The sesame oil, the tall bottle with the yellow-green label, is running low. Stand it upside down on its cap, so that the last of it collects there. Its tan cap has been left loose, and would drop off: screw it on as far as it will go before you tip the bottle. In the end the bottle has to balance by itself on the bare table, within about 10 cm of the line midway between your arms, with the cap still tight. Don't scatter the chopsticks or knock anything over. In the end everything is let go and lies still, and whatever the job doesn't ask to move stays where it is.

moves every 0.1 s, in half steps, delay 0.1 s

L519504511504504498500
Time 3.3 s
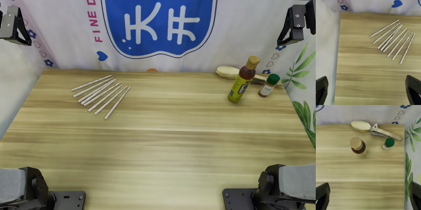C552 R576563343502588547600499498098 L411564343498589545600501502098

L537508519507508496500
L560512530512512494500
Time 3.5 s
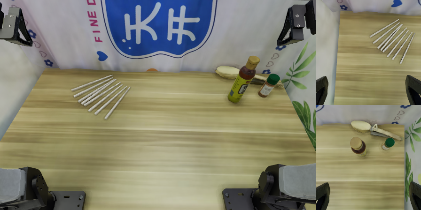C552 R576563343502588547600499498098 L413566344499589545600501500098

L573510533517512489500
L571506525517508489500
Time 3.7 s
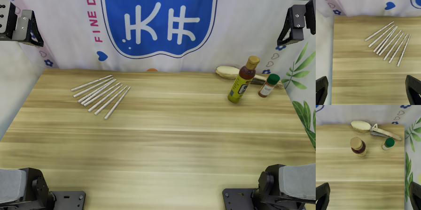C552 R576563343502588547600499498098 L419568348503587548600500495098

L573506521516508487500
L578508521517510485500
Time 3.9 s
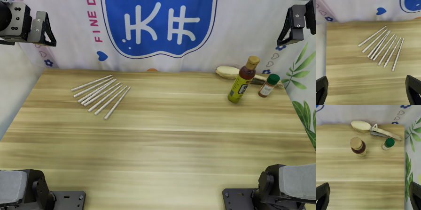C552 R576563343502588547600499498098 L425569350506585552600498491098

L581512522517510485500
L558508513512506487500
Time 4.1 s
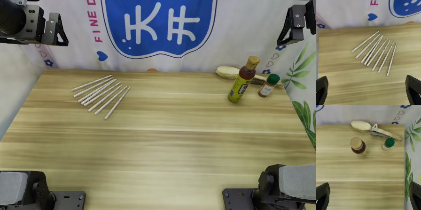C552 R576563343502588547600499498098 L431571353511582556599496487098

L561508510512508487500
L569508512518510486500
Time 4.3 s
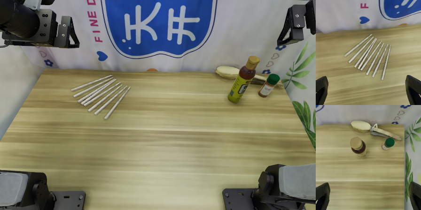C552 R576563343502588547600499498098 L435572354513581557599495485098

L583512514520514486500
L558508504512508487500
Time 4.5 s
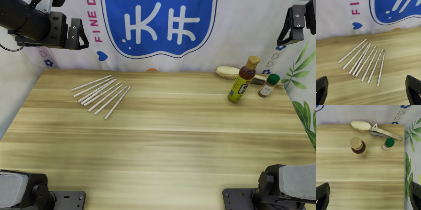C552 R576563343502588547600499498098 L443574356519576561597493478098

L558510504510508488500
L567510509514508488500
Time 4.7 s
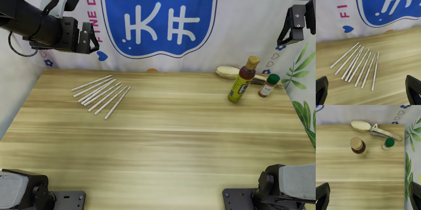C552 R576563343502588547600499498098 L447576357523575562597491476098

L581514509516512487500
L555510502511508490500
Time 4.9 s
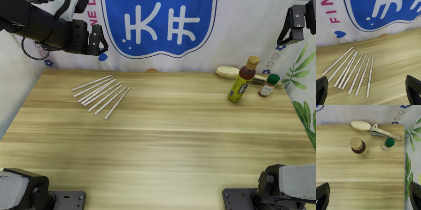C552 R576563343502588547600499498098 L455577358529571565595489470098

L552512501511506490500
L563512504516508487500
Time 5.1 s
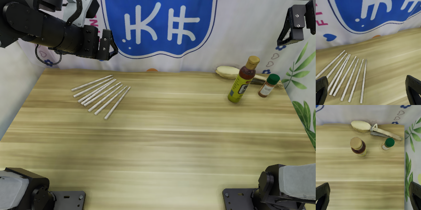C552 R576563343502588547600499498098 L458579358531569566594488468098

L578518503516512487500
L553514498509508491500
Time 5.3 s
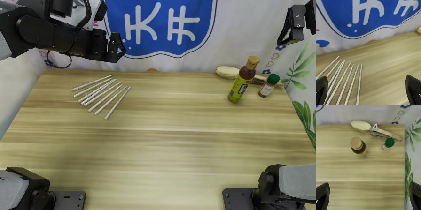C552 R576563343502588547600499498098 L465581359537563568592487463098

L554516500509508491500
L563522504513510491500
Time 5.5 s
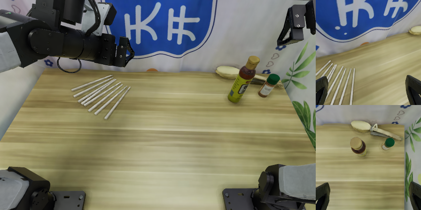C552 R576563343502588547600499498098 L469581359540560569591486460098

L579532501513512491500
L555532497506508495500
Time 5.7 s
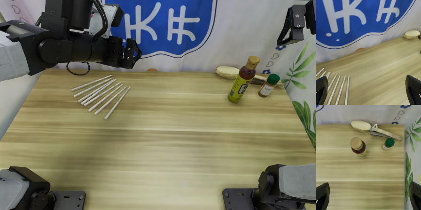C552 R576563343502588547600499498098 L476583359545555570588486454098

R498502505497498499500 L553532498506508495500
R496506511495496498500 L562526502512508492500
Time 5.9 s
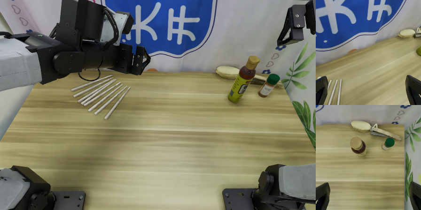C552 R576563343502588547600499498098 L480585359548553570587486452098

R496508518493496499500 L578534499512512492500
R496502513495496498500 L554534495504508496500
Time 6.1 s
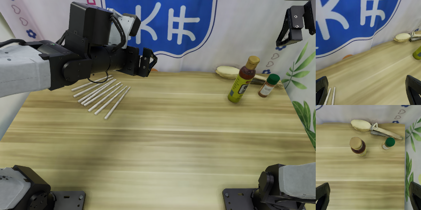C552 R576565344501590544600499499098 L488587360552547571584486447098

R492498520494494496467 L552532496506508495500
R491496527494492496467 L562526498511510490500
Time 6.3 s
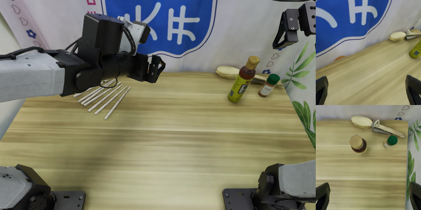C552 R575567345500591541600500500080 L491590359555545571582486445098

R489500535493490495484 L578534494513514491500
R493498526495492494500 L555538493505510497500
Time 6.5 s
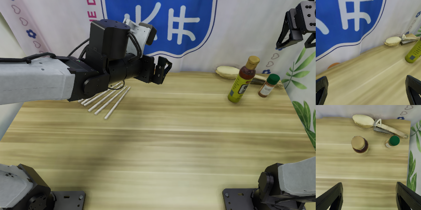C552 R575568347499592539600500502065 L496590360558540571580486442098

R492498529493492495500 L555536493505510497500
R492502533492492493500 L563528495512512492500
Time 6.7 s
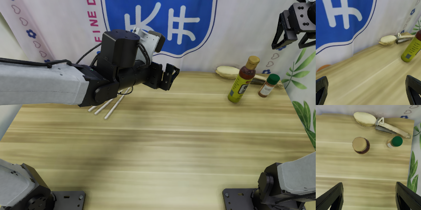C552 R574569349499594534600500505065 L502594359561538569578486439098

R489510541490490494500 L579534492514514493500
R493508530493492495500 L554540491508512498500
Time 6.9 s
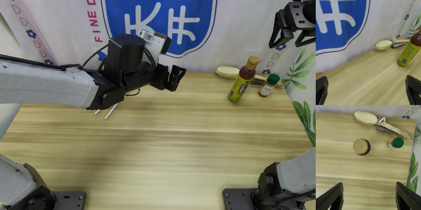C552 R573572352499595530600499507065 L509595359566531568574486435098

R495508530493490495500 L554538491509512500500
R491508531492490493500 L563528493513512495500
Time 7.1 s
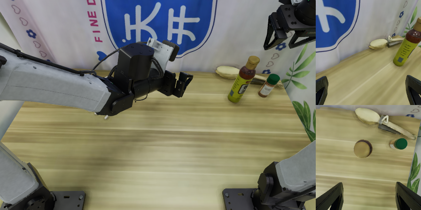C552 R572573354498596527600499509065 L512598358567530567573486433098

R489516539490488494500 L580534491515516495500
R491512531493490495500 L562524493512512496500
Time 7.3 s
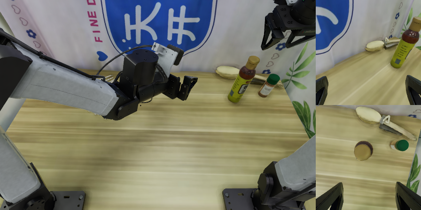C552 R571576357498597523599499512065 L518603357571527565570487429098

R494508528495492494500 L565510501515512495500
R493504526495492494500 L580496502521514489500
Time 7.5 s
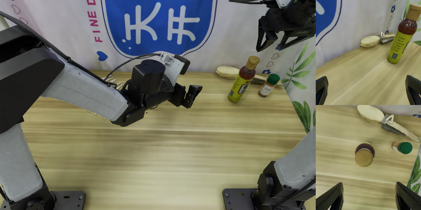C552 R571578358498598519599499514065 L522607356573525564568488428098

R492510529495492494500 L594504500523518488500
R495508525497494495500 L570510496517514494500
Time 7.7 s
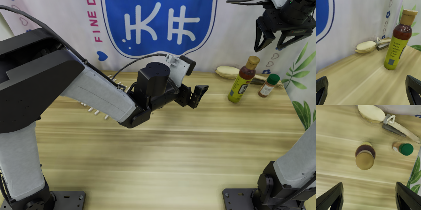C552 R570580360499599517599499516065 L529608356576519562565490424098

R497504520498494496500 L568510497517514494500
R496498518500494496500 L578500499519516488500
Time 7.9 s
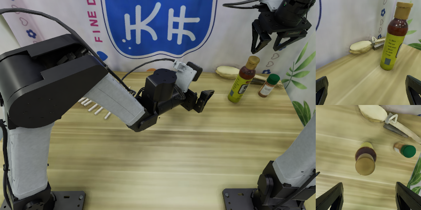C552 R570582361499599514599499517065 L532611356577517561563492423098

R496498518500494496500 L588504496519520488500
R496500518500496496500 L574510492516518492500
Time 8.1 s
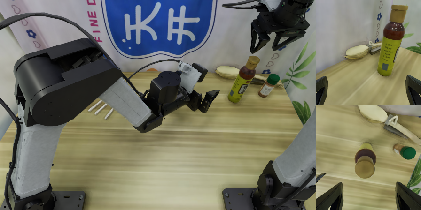C552 R570583362499599514598498518065 L538612357580512559560493420098

R496494515 L563504493514516493500
R496490511 L556496496514514493500
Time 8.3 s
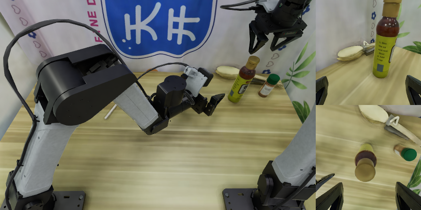C552 R570584363499599513598498519065 L543614356582510557558495418098

R497488508 L552492496514512493500
R497488508 L546494494512512494500
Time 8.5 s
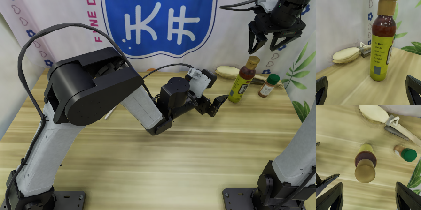C552 R569584363499599513598498519065 L546615357583507556556496417098

R499488507 L539494494511510495500
R499488507 L538492494511510495500
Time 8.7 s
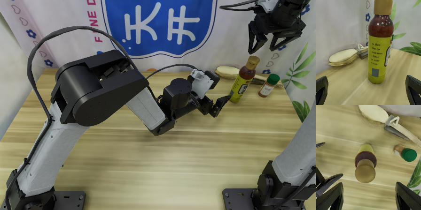C552 R569583363500599513598498519065 L548616357584506554555497416098

R498490505 L536490495511510495500
R499494503 L535492494511510495500
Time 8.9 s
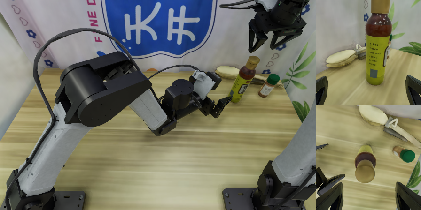C552 R569582364500599514598497519065 L549616357584505554554497416098

L535492494510510493500
L529492492508508494500
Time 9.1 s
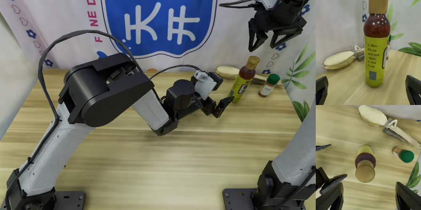C552 R569582364501599515598496519065 L551616357585503553553498415098

L523490493507508496500
L520488495505506497500
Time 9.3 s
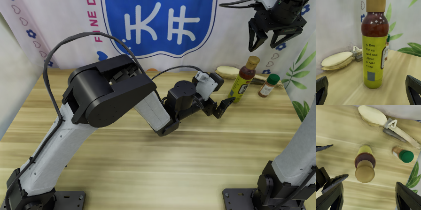C552 R569582364501599515598496519065 L551617357585503552552498415098

L518486495507506496500
L518486495506506495500
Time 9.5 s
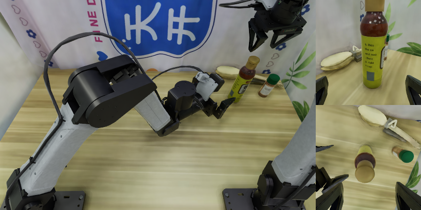C552 R569582364501599515598496519065 L551617356585503552552499415098

L518486495504506496500
L513490495504504498500
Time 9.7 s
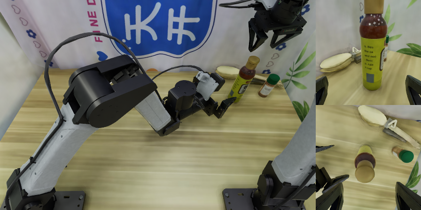C552 R569582364501599515598496519065 L553616356586501551551499414098

L509496495
L504500498
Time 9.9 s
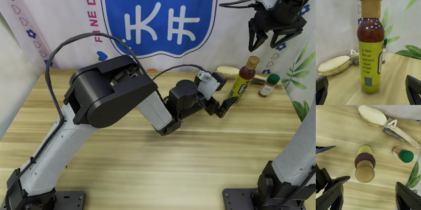C552 R569582364501599515598496519065 L553615356586500550550500414098

hold
hold
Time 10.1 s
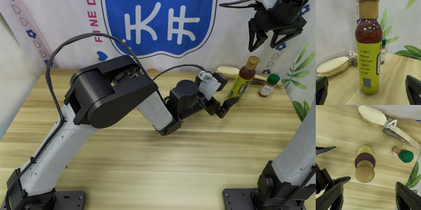C552 R569582364501599515598496519065 L554615356587501550550500413098

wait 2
L513504507501500497500
L524510512
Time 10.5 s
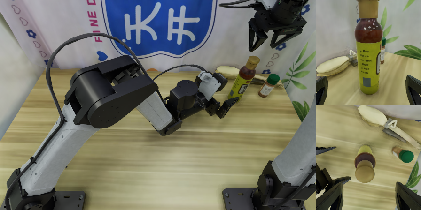C552 R569582364501599515598496519065 L554615356587500550550500413098

L539516520502500495500
L550518524504500494500
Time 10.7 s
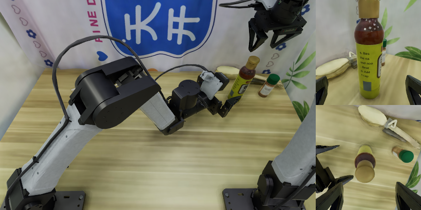C552 R569582364501599515598496519065 L557616358587498550550500413098

L553518525504500494500
L548516523
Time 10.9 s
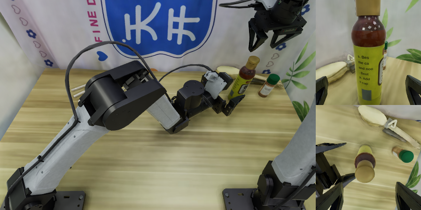C552 R569582364501599515598496519065 L562617360587495549549500413098

L539510519501500497500
L531502518
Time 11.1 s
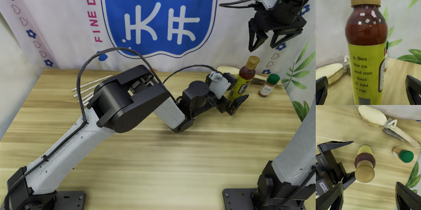C552 R569582364501599514598496519065 L566618362587494549549501413098

L523502515500498496500
L520504512
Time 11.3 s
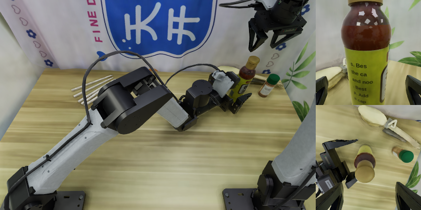C552 R569582364501599514598496519065 L568618363587493549549501413098

L516508510
L513508507
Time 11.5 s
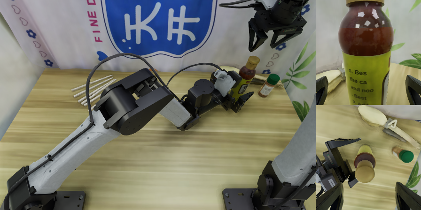C552 R569582364501599514598496519065 L570618364587491549549501413098

L511506508
L512504510499498498500
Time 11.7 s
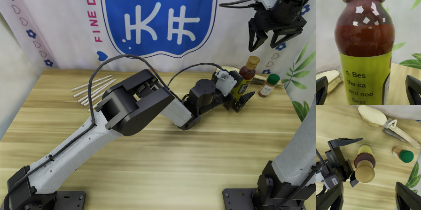C552 R569582364501599514598496519065 L571618365587491549549501413098

L513506509
L508510507
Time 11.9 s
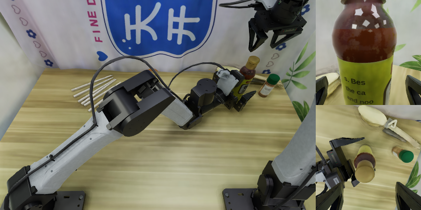C552 R569582364501599514598496519065 L572618365587490548549501413098

L503510505
L501506502
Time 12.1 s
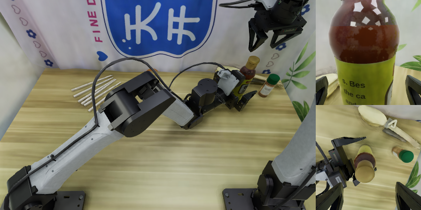C552 R569582364501599514598496519065 L573618366587490548549501413098

L501506502
L501506502
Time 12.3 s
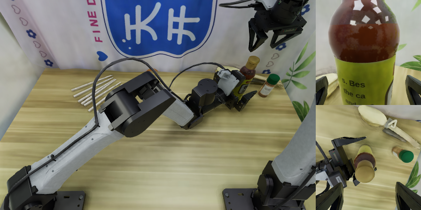C552 R569582364501599514598496519065 L573618366587490548549501413098

L499504503
L499504503
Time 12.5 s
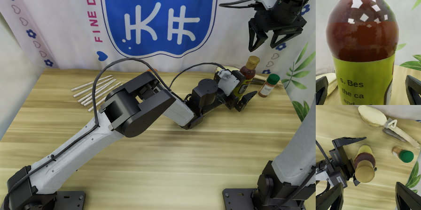C552 R569582364501599514598496519065 L573619365587491548549501413098

hold
hold
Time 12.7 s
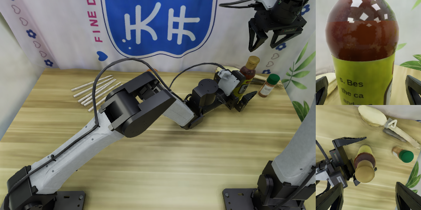C552 R569582364501599514598496519065 L573619365587491549549501413098

hold
hold
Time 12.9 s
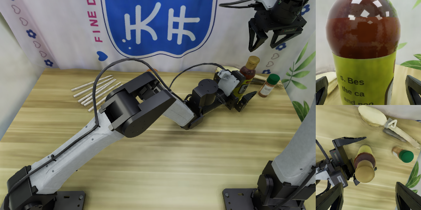C552 R569582364501599514598496519065 L573619366587491549549501413098

hold
L500498500499500498460
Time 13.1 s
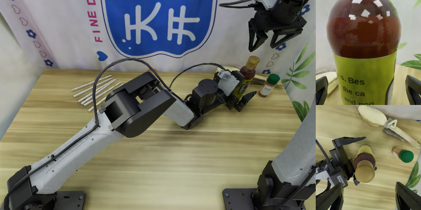C552 R569582364501599514598496519065 L573619366587491549549501413098

L500498500500500500460
L500500500500500500460
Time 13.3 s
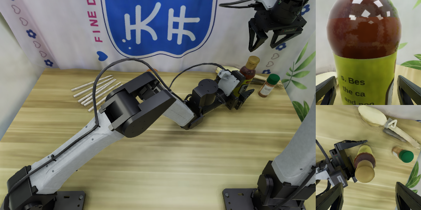C552 R569582364501599514598496519065 L573619366587491549549501413059

L500500500500500500460
L500500500500500500460
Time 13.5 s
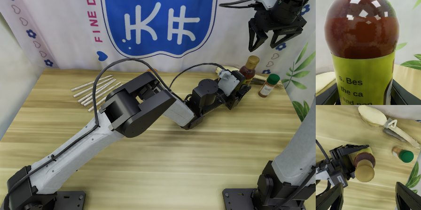C552 R569582364501599514598496519065 L573619366587491549549501413047

L500500500500500500460
L500500500500500500460
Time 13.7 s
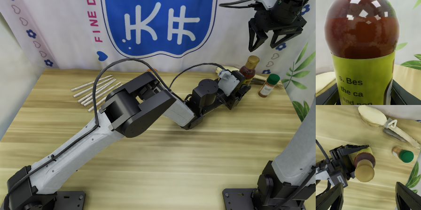C552 R569582364501599514598496519065 L573619366587491549549501413047

L500500500500500500460
hold
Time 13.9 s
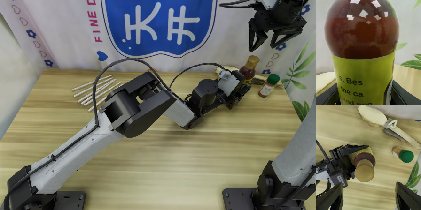C552 R569582364501599514598496519065 L573619366587491549549501413047

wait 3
R498514501496498500500
R496526502489498501500
R496542500485498501500
R496550500483498502500
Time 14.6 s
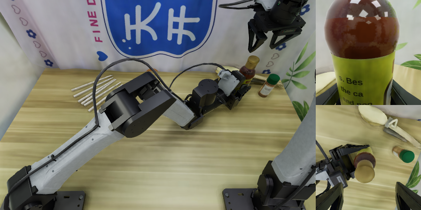C552 R569583364501599512598497520065 L573619366587491549549501413047

R496546496483498502500
R495542491485500501500
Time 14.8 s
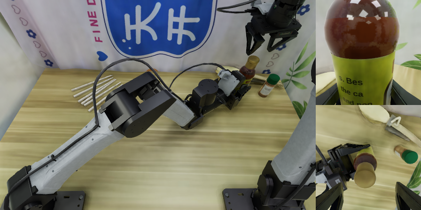C552 R569586365500600509598498520065 L573619366587491549549501413047

R495542491485500501500
R495538491485500501500
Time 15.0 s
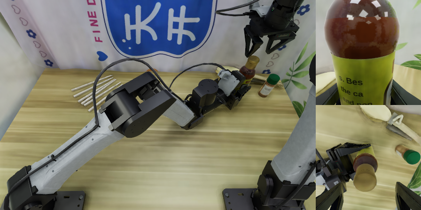C552 R569588365500600507598498520065 L573619366587491549549501413047

R498538492487500500500
R498538492487500500500
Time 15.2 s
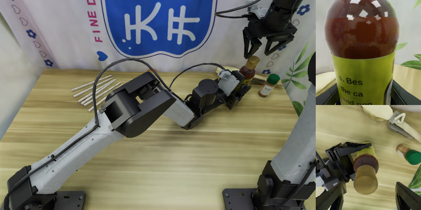C552 R569590365500600505598499521065 L573619366587491549549501413047

R497532490489500501500
R498532492489500501500
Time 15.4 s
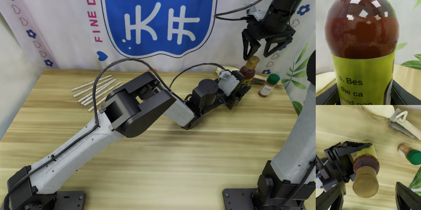C552 R569591364500600503598499521065 L573619366587491549549501413047

R498534492489500501500
R497532495489500501500
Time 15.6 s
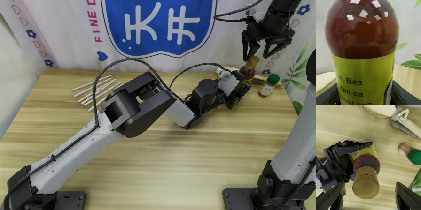C552 R569592364500600502598500521065 L573619366587491549549501413047

R497528495491500500500
R497522495494500501460
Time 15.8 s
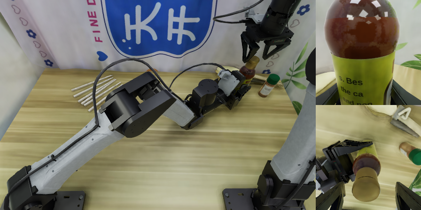C552 R569593364500600501598500521065 L573619366587491549549501413047

R497520495494500501460
R499520494494500501460
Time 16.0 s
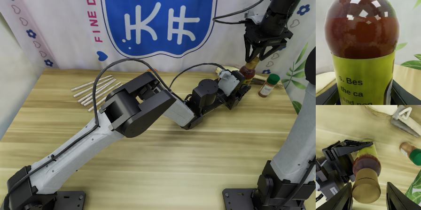C552 R568593364499600501598501521031 L573619366587491549549501413047

R500518496495500498469
R499520494495500498470
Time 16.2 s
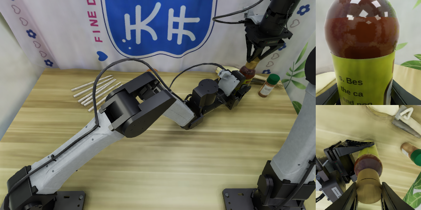C552 R568593364499600501598501521031 L573619366587491549549501413047

R501520493495500498470
R501518493494524501490
R501520493494548501490
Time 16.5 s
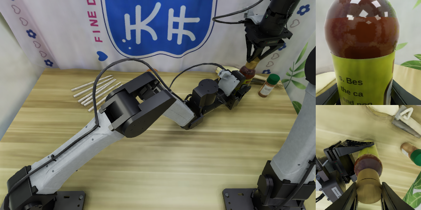C552 R568593364499600501598501520031 L573619366587491549549501413047

R499518494494584501490
R501518493494612501490
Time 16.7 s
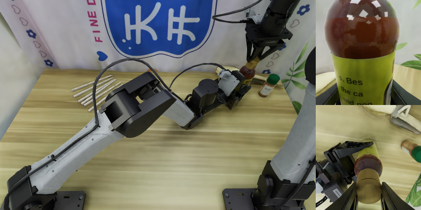C552 R568593364500600501600500505031 L573619366587491549549501413047

R499518494495630503490
R499518494495640503490
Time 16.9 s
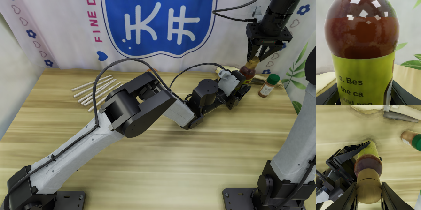C552 R569593364500600501597500476031 L573619366587491549549501413047

R499520494495632503490
R497518495495622503490
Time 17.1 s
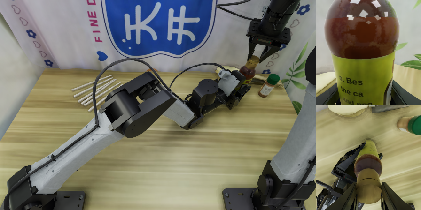C552 R569593364501600501585500447031 L573619366587491549549500413047

R497518495495616503490
R496518496496614504490
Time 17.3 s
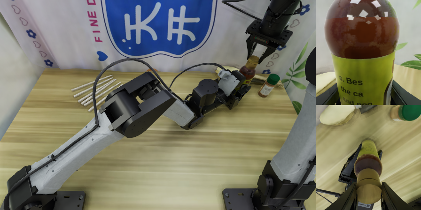C552 R569593364501600500569499427031 L573619366587491549549501413047

R496518497496614504490
R500500500500500500490
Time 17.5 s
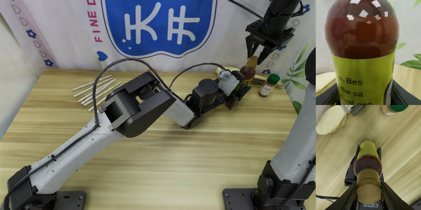C552 R569593364502600500555499417031 L573619365588491547547500412047

R500500500500500500490
hold
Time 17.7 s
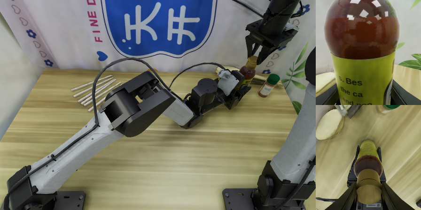C552 R569593364502600500555499416031 L573619365587491548548500413047

hold
hold
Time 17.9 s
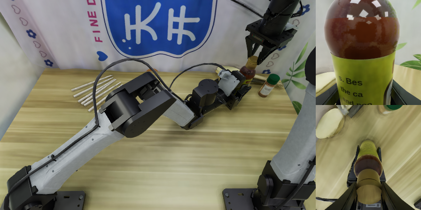C552 R569593364502600500555499417031 L573619365587491549549500413047

hold
R498500501501508502490
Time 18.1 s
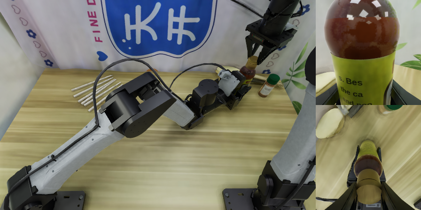C552 R569593364502600500555499417031 L573619365587491549549500413047

R498500501501516502490
R498500501501516502535
R500500500501514502535
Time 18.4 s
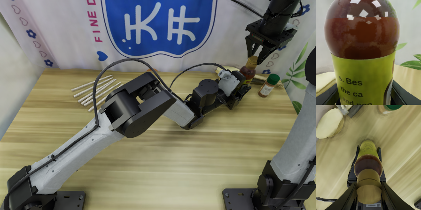C552 R569593364502600500555499416034 L573619365587491549549500413047

R500500500500512500527
R503500501500508500500
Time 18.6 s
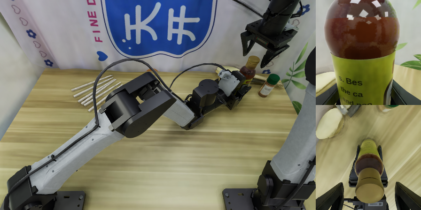C552 R569593364501600500551500414064 L573619365587491549549500413047

hold
hold
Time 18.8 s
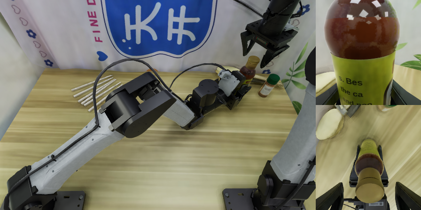C552 R569593364501600500551500414064 L573619365587491549549500413047

R504484503506502499500
R503468505513502498500
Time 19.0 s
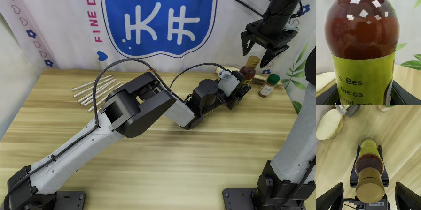C552 R569593364501600500550500413064 L573619365587491549549500413047

R504442507522502500500
R503416510531502500500
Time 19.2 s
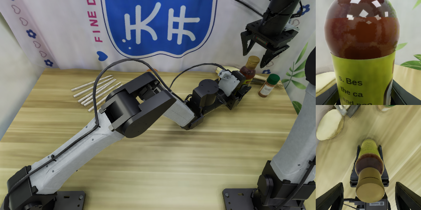C552 R569592364501600501549501413064 L573619365587491549549500413047

R504396507540502500500 L496488497498504501490
R504386503542502499500 L496476496498506501490
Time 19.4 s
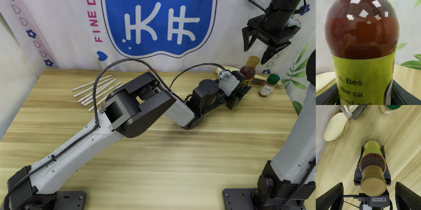C552 R569586365501600509549507413064 L573619365587491549549500413047

R504394498540500500500 L480454483492518502490
R505406497536500500500 L465434471487526502490
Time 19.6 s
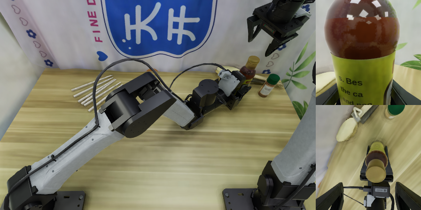C552 R568579365501598518549516414064 L572619365587493548548500412047

R503428496527500500500 L449420461485534501490
R503440496522500500500 L439408459485538496490
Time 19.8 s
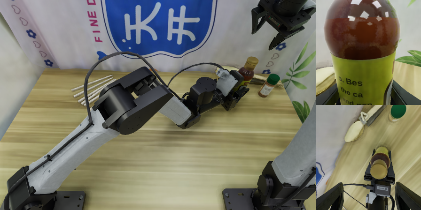C552 R568574365501597524549521415064 L568619362590500543543497410047

R503450496520500499500 L441398458485538492490
R504458496515500499500 L440392452486538489490
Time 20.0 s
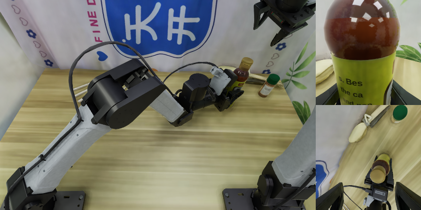C552 R568573365501597526549522416064 L564619360593504537538493408047

R505464497513500500500 L437382447487540488490
R505468497513500500500 L441380445489540488490
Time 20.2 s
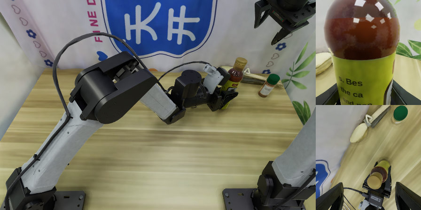C552 R568572365501596527549524416064 L557617355596509528529485405047

R504472496511500499500 L436384445489540488490
R504472496511500499500 L433394442490540489490
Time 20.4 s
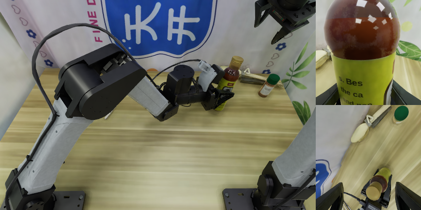C552 R568571365500596528549524416064 L552613352598510520521480404047

R504472496511500499500 L433406442489538492490
R505474497511500499500 L431412439490538494490
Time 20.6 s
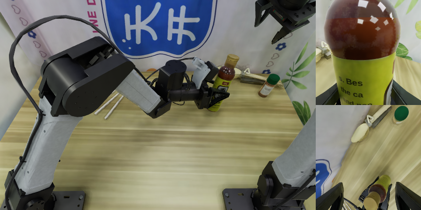C552 R568570365500596529549525417064 L547611348599512512514475404047

R506482499508500498500 L427416436488540495490
R504492500 L428418438490538494490
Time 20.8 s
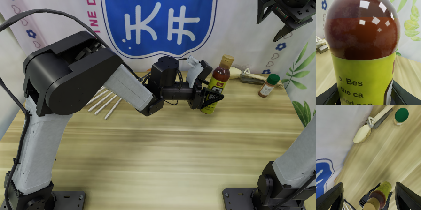C552 R568568365501595532549528417064 L541609344599515504508469405047

L426420439490538494490
L425426435489540496490
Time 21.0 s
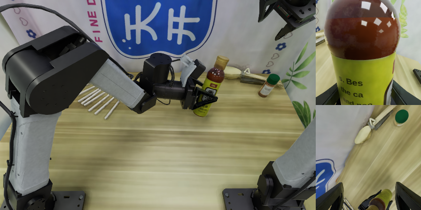C552 R568568364501595532549528417064 L536607341599516496502464407047

L425430435491538496490
L423432436494540496490
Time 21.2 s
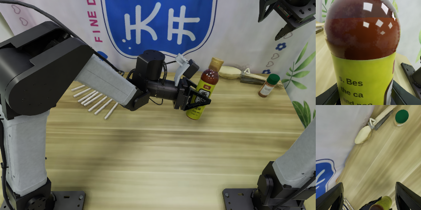C552 R568568365501595533549528417064 L530607337597519487497456410047

L419436433496540497490
L421438437499540494490
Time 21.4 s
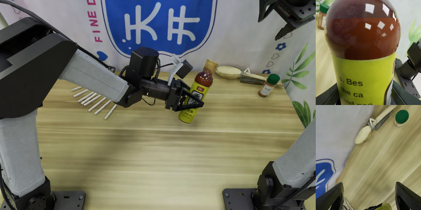C552 R568568365501595533549528418064 L524607333595523479494448415047

L422438439496538493490
L420440440492536493490
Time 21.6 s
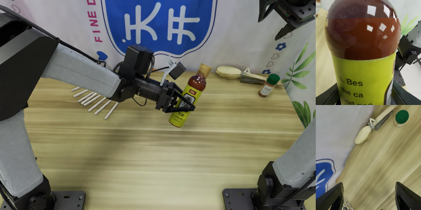C552 R568568365501595533549528418064 L517607328592526471492440420047

L443434459504530485490
L461420480508524476490
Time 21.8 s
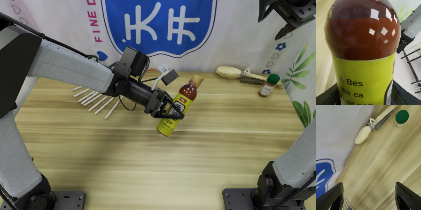C552 R568568365501595533549528418064 L510610323588530462493430429047

L465418489501520479490
L467424492490514485490
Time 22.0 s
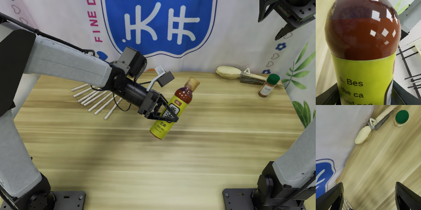C552 R568568365501595533549528418064 L507608321585531457495424435047

L478430505489508483490
L493442513470496493490
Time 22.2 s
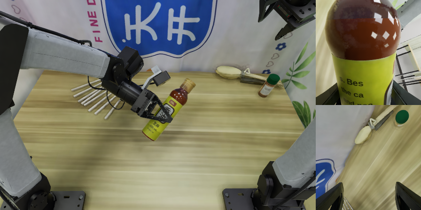C552 R568568365501595533549528418064 L504605319583531454496421439047

L503452514449486506490
L505454511418476524490
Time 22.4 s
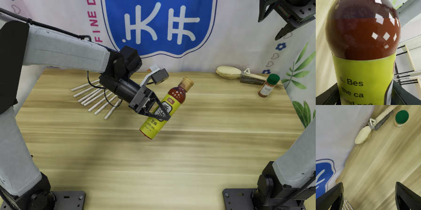C552 R568568365501595533549528418064 L503606320583531453501416446047

L507452510393468536490
L507452510378464546490
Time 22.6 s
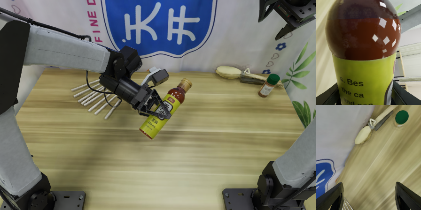C552 R569568365501595533549528418064 L503606320583531453515407466047

L506452508371462550490
L506452508367460552490
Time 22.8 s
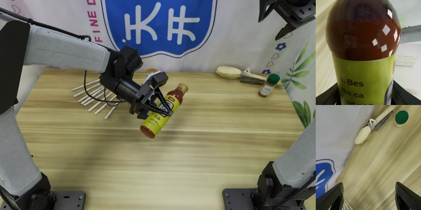C552 R569568365501595533549528418064 L503606320583531453533406497047

L506452508365460553490
L505452506365460553490
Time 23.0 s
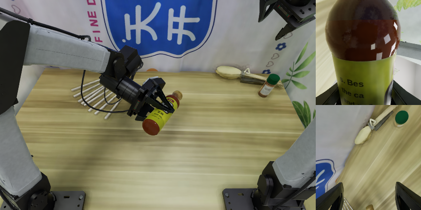C552 R569568365501595533549528418064 L503606321583530453547417529047

L503452505363462553490
L503452505372464549490
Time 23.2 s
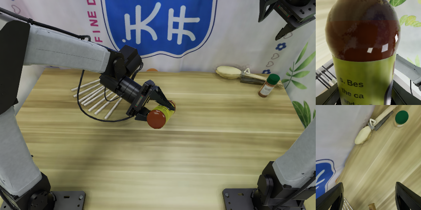C552 R569568365501595533549528418064 L503606320583530453555439558047

L505452506383466544490
L506464508403474525490
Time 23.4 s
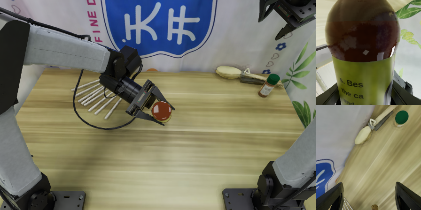C552 R569568365501595533549528418064 L503606320583530453556468577047

L506474508418480510490
L502484504436488494490
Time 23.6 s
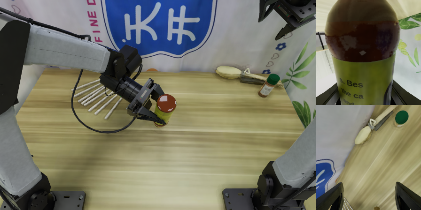C552 R569568365501595533549528418064 L504606321584528453552484584047

L496492497449494488490
L495488494462498483490
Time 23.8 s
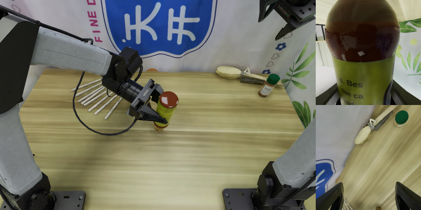C552 R569568365501595533549528418064 L504608321585524453549495587047

L496482496475500481490
L496478497482500478490
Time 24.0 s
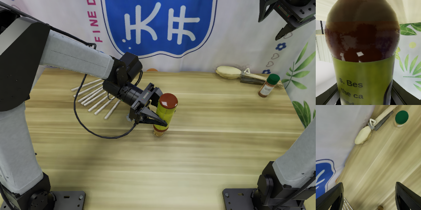C552 R569568365501595533549528418064 L504610321585521452549500587047

L497476499485500479490
L495478498486500482490
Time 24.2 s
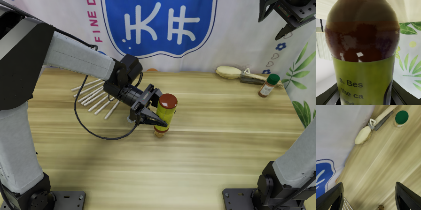C552 R569568365501595533549528418064 L505610321586518452549499587047

L494484496486500485490
L494486496488500486490
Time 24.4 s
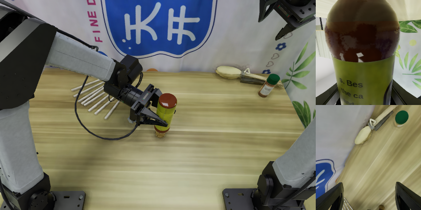C552 R569568365501595533549528418064 L504610321586517451549500587047

L496488496489500488490
L496488496490500489490
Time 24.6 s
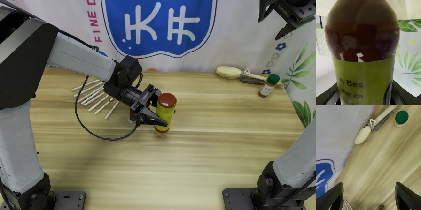C552 R569568365501595533549528418064 L504610321586515451549500587047

L496488496491500491490
L494488496491500491490
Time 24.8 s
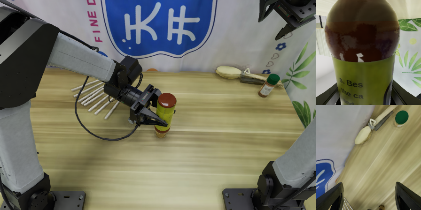C552 R569568365501595533549528418064 L504610321586515451549500587047

L496488496491500491490
L496488497493498490490
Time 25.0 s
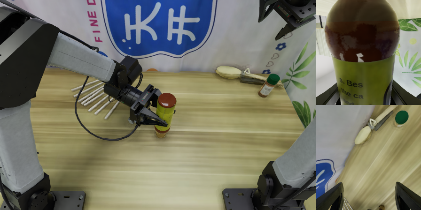C552 R569568365501595533549528417064 L504610321586515451549500587047

L496488496492500493490
L494490496492500497490
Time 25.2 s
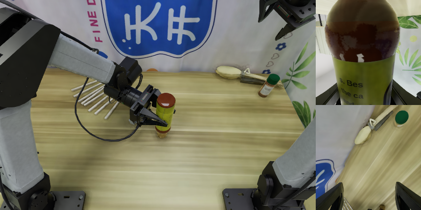C552 R569568365501595532549528417064 L504610321586511451549500587047

L498490501
L503490510508500494490
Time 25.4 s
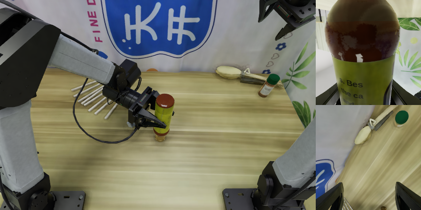C552 R569568365501595532549528417064 L503610320586511450549504587047

L502490508504498496490
L504490507504498496490
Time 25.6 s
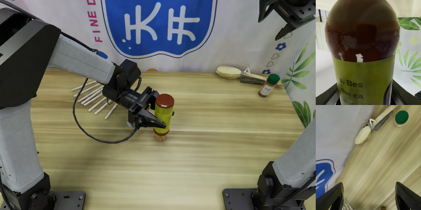C552 R569568365501595532549528417064 L504610321586511451549501587047

L501492502
L496494493492500502490
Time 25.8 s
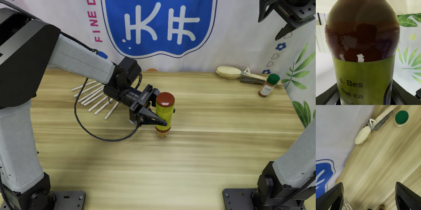C552 R569568365501595532549528417064 L504610322587511452549498587047

L496492493
L498490496
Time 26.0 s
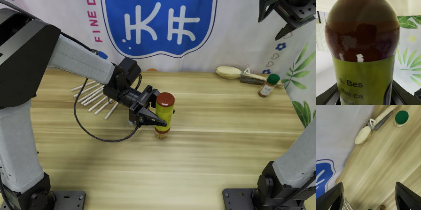C552 R569568365501595532549528417064 L504610321587510451549502587047

L499492498
L499492498
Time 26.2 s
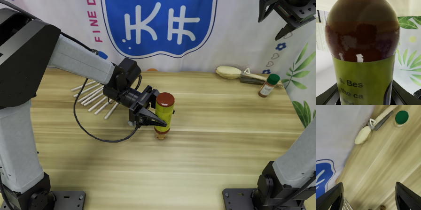C552 R569568365501595532549528417064 L504610321587510451549502587047

L499492498
L499492498
L500496500
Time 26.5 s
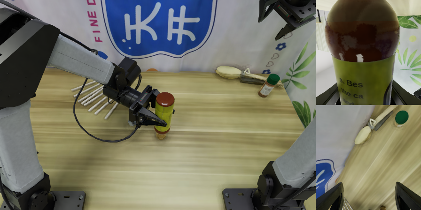C552 R569568365501595532549528417064 L504609321587510451549502587047

hold
hold
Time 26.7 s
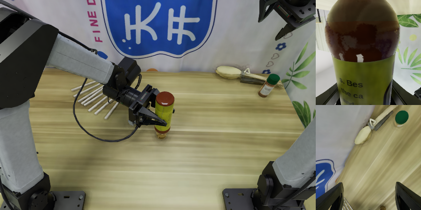C552 R569568365501595532549528417064 L504609321587510451549501587047

hold
L500504500
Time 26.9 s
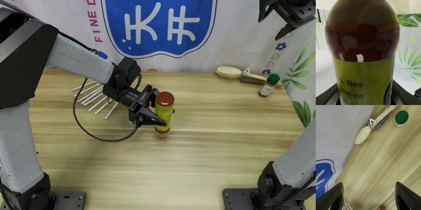C552 R569568365501595532549528417064 L504609321587510451549501587047

L500506500
L500510500
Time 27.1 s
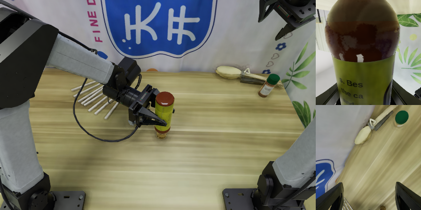C552 R569568365501595532549528417064 L504609321587510451549500587047

L500512500
L500514500
L500516500
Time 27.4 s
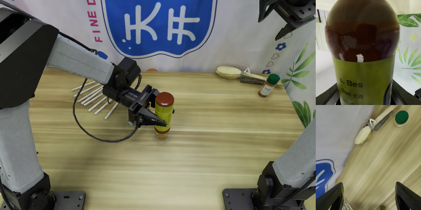C552 R569568365501595532549528417064 L504609321587510451549501587047

L500520500
L501522502
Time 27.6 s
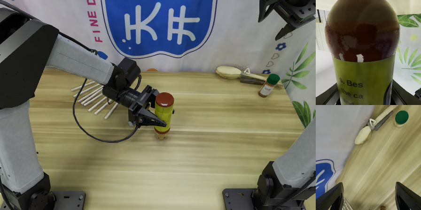C552 R569568365501595532549528417064 L504609321587510451549500587047

L501522502
L501524502
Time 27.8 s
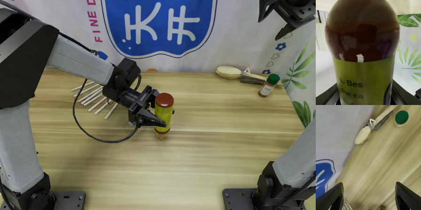C552 R569568365501595532549528417064 L504609321587510451549500587047

L501528502
L501530502
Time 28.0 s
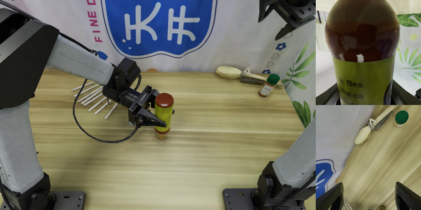C552 R569568365501595532549528417064 L504609321587510451549499587047

L501532502
L500534500496500504490
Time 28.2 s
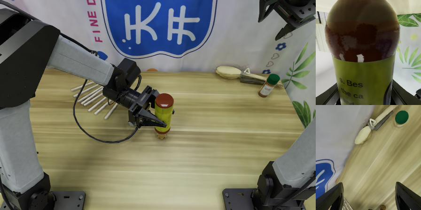C552 R569568365501595532549528417064 L504610321587509451549499587047

L500536500496500504490
L500500500500500500490
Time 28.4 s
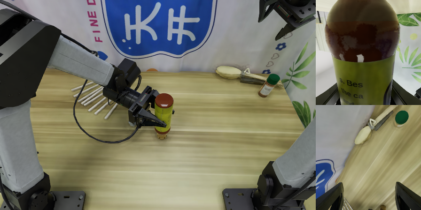C552 R569568365501595533549528417064 L504610321587509451549499587047

hold
hold
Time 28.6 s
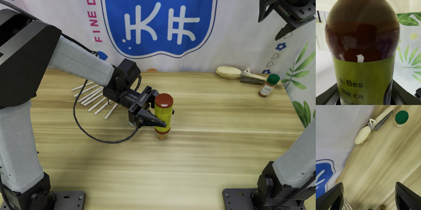C552 R569568365501595533549528417064 L504610321587508451549498587047

hold
L500502500500500500540
L500502500500500500540
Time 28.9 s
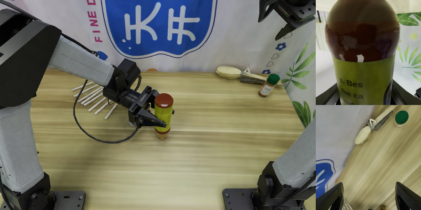C552 R569568365501595533549528417064 L504609321587508451549498587054

L500504500501500502540
L501512502500500504514
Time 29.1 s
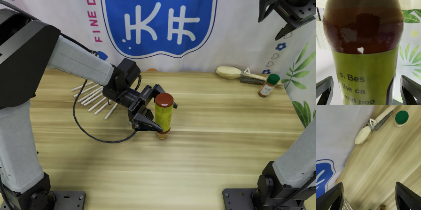C552 R569568365501595533549528417064 L504608321587506451549498587087

L501514502503500505508
L502514504
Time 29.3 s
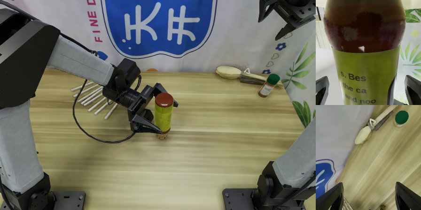C552 R569568365501595533549528417064 L504608320587506451549498587097

L503512505
L503510505
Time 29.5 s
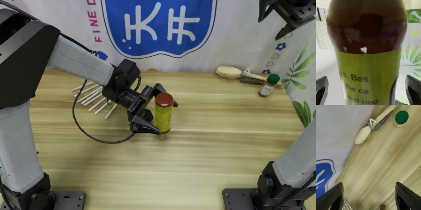C552 R569568365501595533549528417064 L503608320587507451549497587097

L503508505
L490506512496494506500
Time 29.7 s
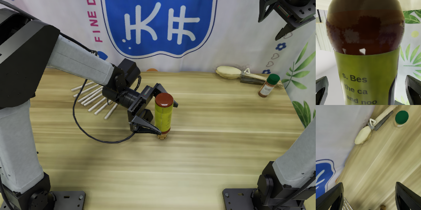C552 R569568365501595533549528417064 L504609321587508451549496587097

L479506515494488510500
L455500523496480513500
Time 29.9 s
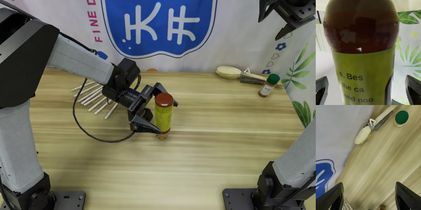C552 R569568365501595533549528417064 L503609323588509453547496588097

L437492518495474516500
L432478512499474516500
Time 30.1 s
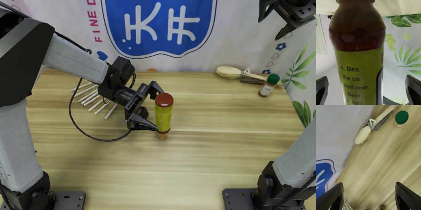C552 R569568365501595533549528417064 L498609325591512460541498591097

L439476504500476513500
L450482498499482512500
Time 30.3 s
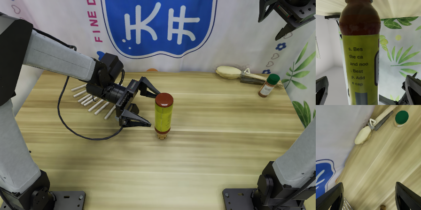C552 R569568365501595533549528417064 L493606327593516467534498594097

L468492494496488511500
L473494491497490508500
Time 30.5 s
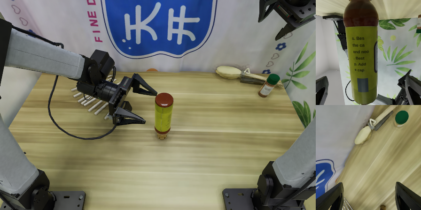C552 R569568365501595533549528417064 L490605328594518471530499595097

L476492488499492507500
L474490488498490505500
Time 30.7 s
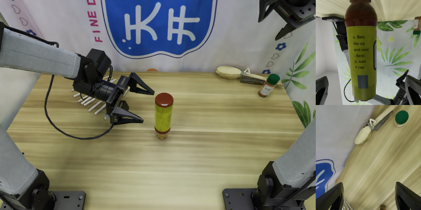C552 R569568365501595533549528417064 L488605328594520473528499596097

L477490489498492505500
L478492487496492504500
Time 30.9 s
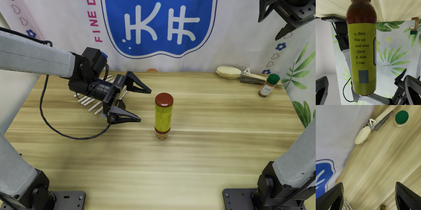C552 R569568365501595533549528417064 L487604328595521475526499596097

L480494488497494504500
L480494488497494504500
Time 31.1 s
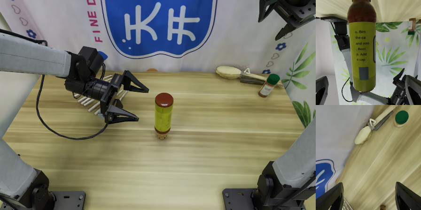C552 R569568365501595533549528417064 L485603329595521476524499597097

L482494487497494504500
L487496487
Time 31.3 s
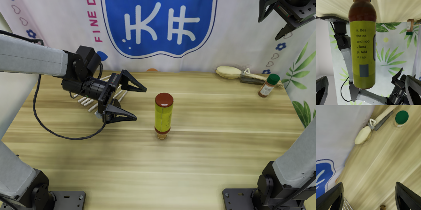C552 R569568365501595533549528417064 L484602329595522478523500597097

L493498486
L495502485
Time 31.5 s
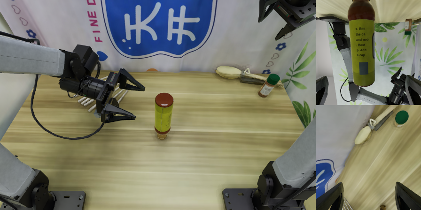C552 R569568365501595533549528417064 L483602329595523479522499598097

L495504485
L495502485
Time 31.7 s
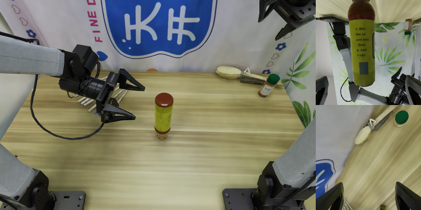C552 R569568365501595533549528417064 L483602329595523479522499598097

L495502485
L496500488
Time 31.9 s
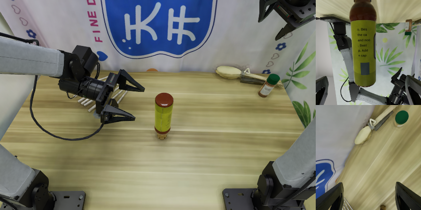C552 R569568365501595533549528417064 L483602328595523479522500598097

L499500494
hold
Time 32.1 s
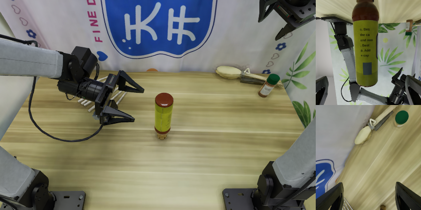C552 R569568365501595533549528417064 L483602327595523479521500598097

hold
hold
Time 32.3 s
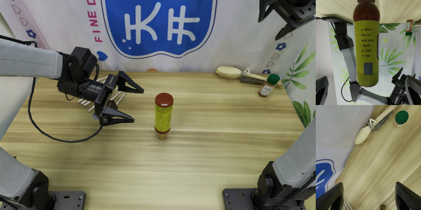C552 R569568365501595533549528417064 L483602327595523479521500598097

hold
hold
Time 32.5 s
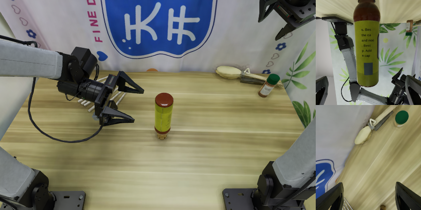C552 R569568365501595533549528417064 L483602327595523479521501598097

hold
hold
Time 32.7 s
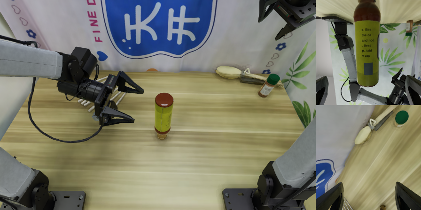C552 R569568365501595533549528417064 L483602327595523479521501598097

hold
hold
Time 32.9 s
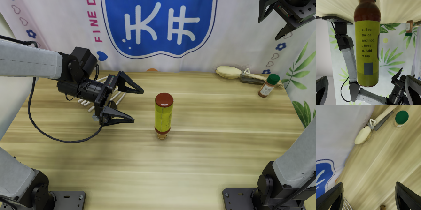C552 R569568365501595533549528417064 L483602327595523479521501598097

hold
hold
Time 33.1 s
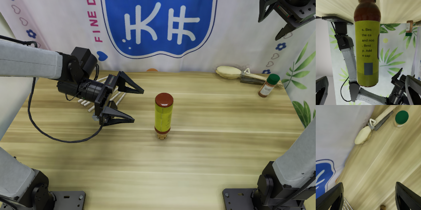C552 R569568365501595533549528417064 L483602327595523479521501598097

hold
hold
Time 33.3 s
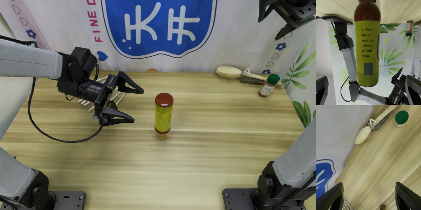C552 R569568365501595533549528417064 L483602327595523479521501598097

hold
hold
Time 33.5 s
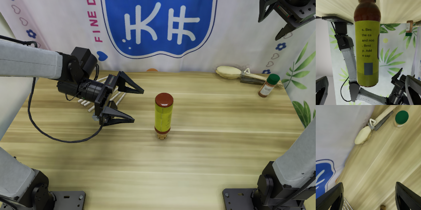C552 R569568365501595533549528417064 L483602327595523479521501598097

done
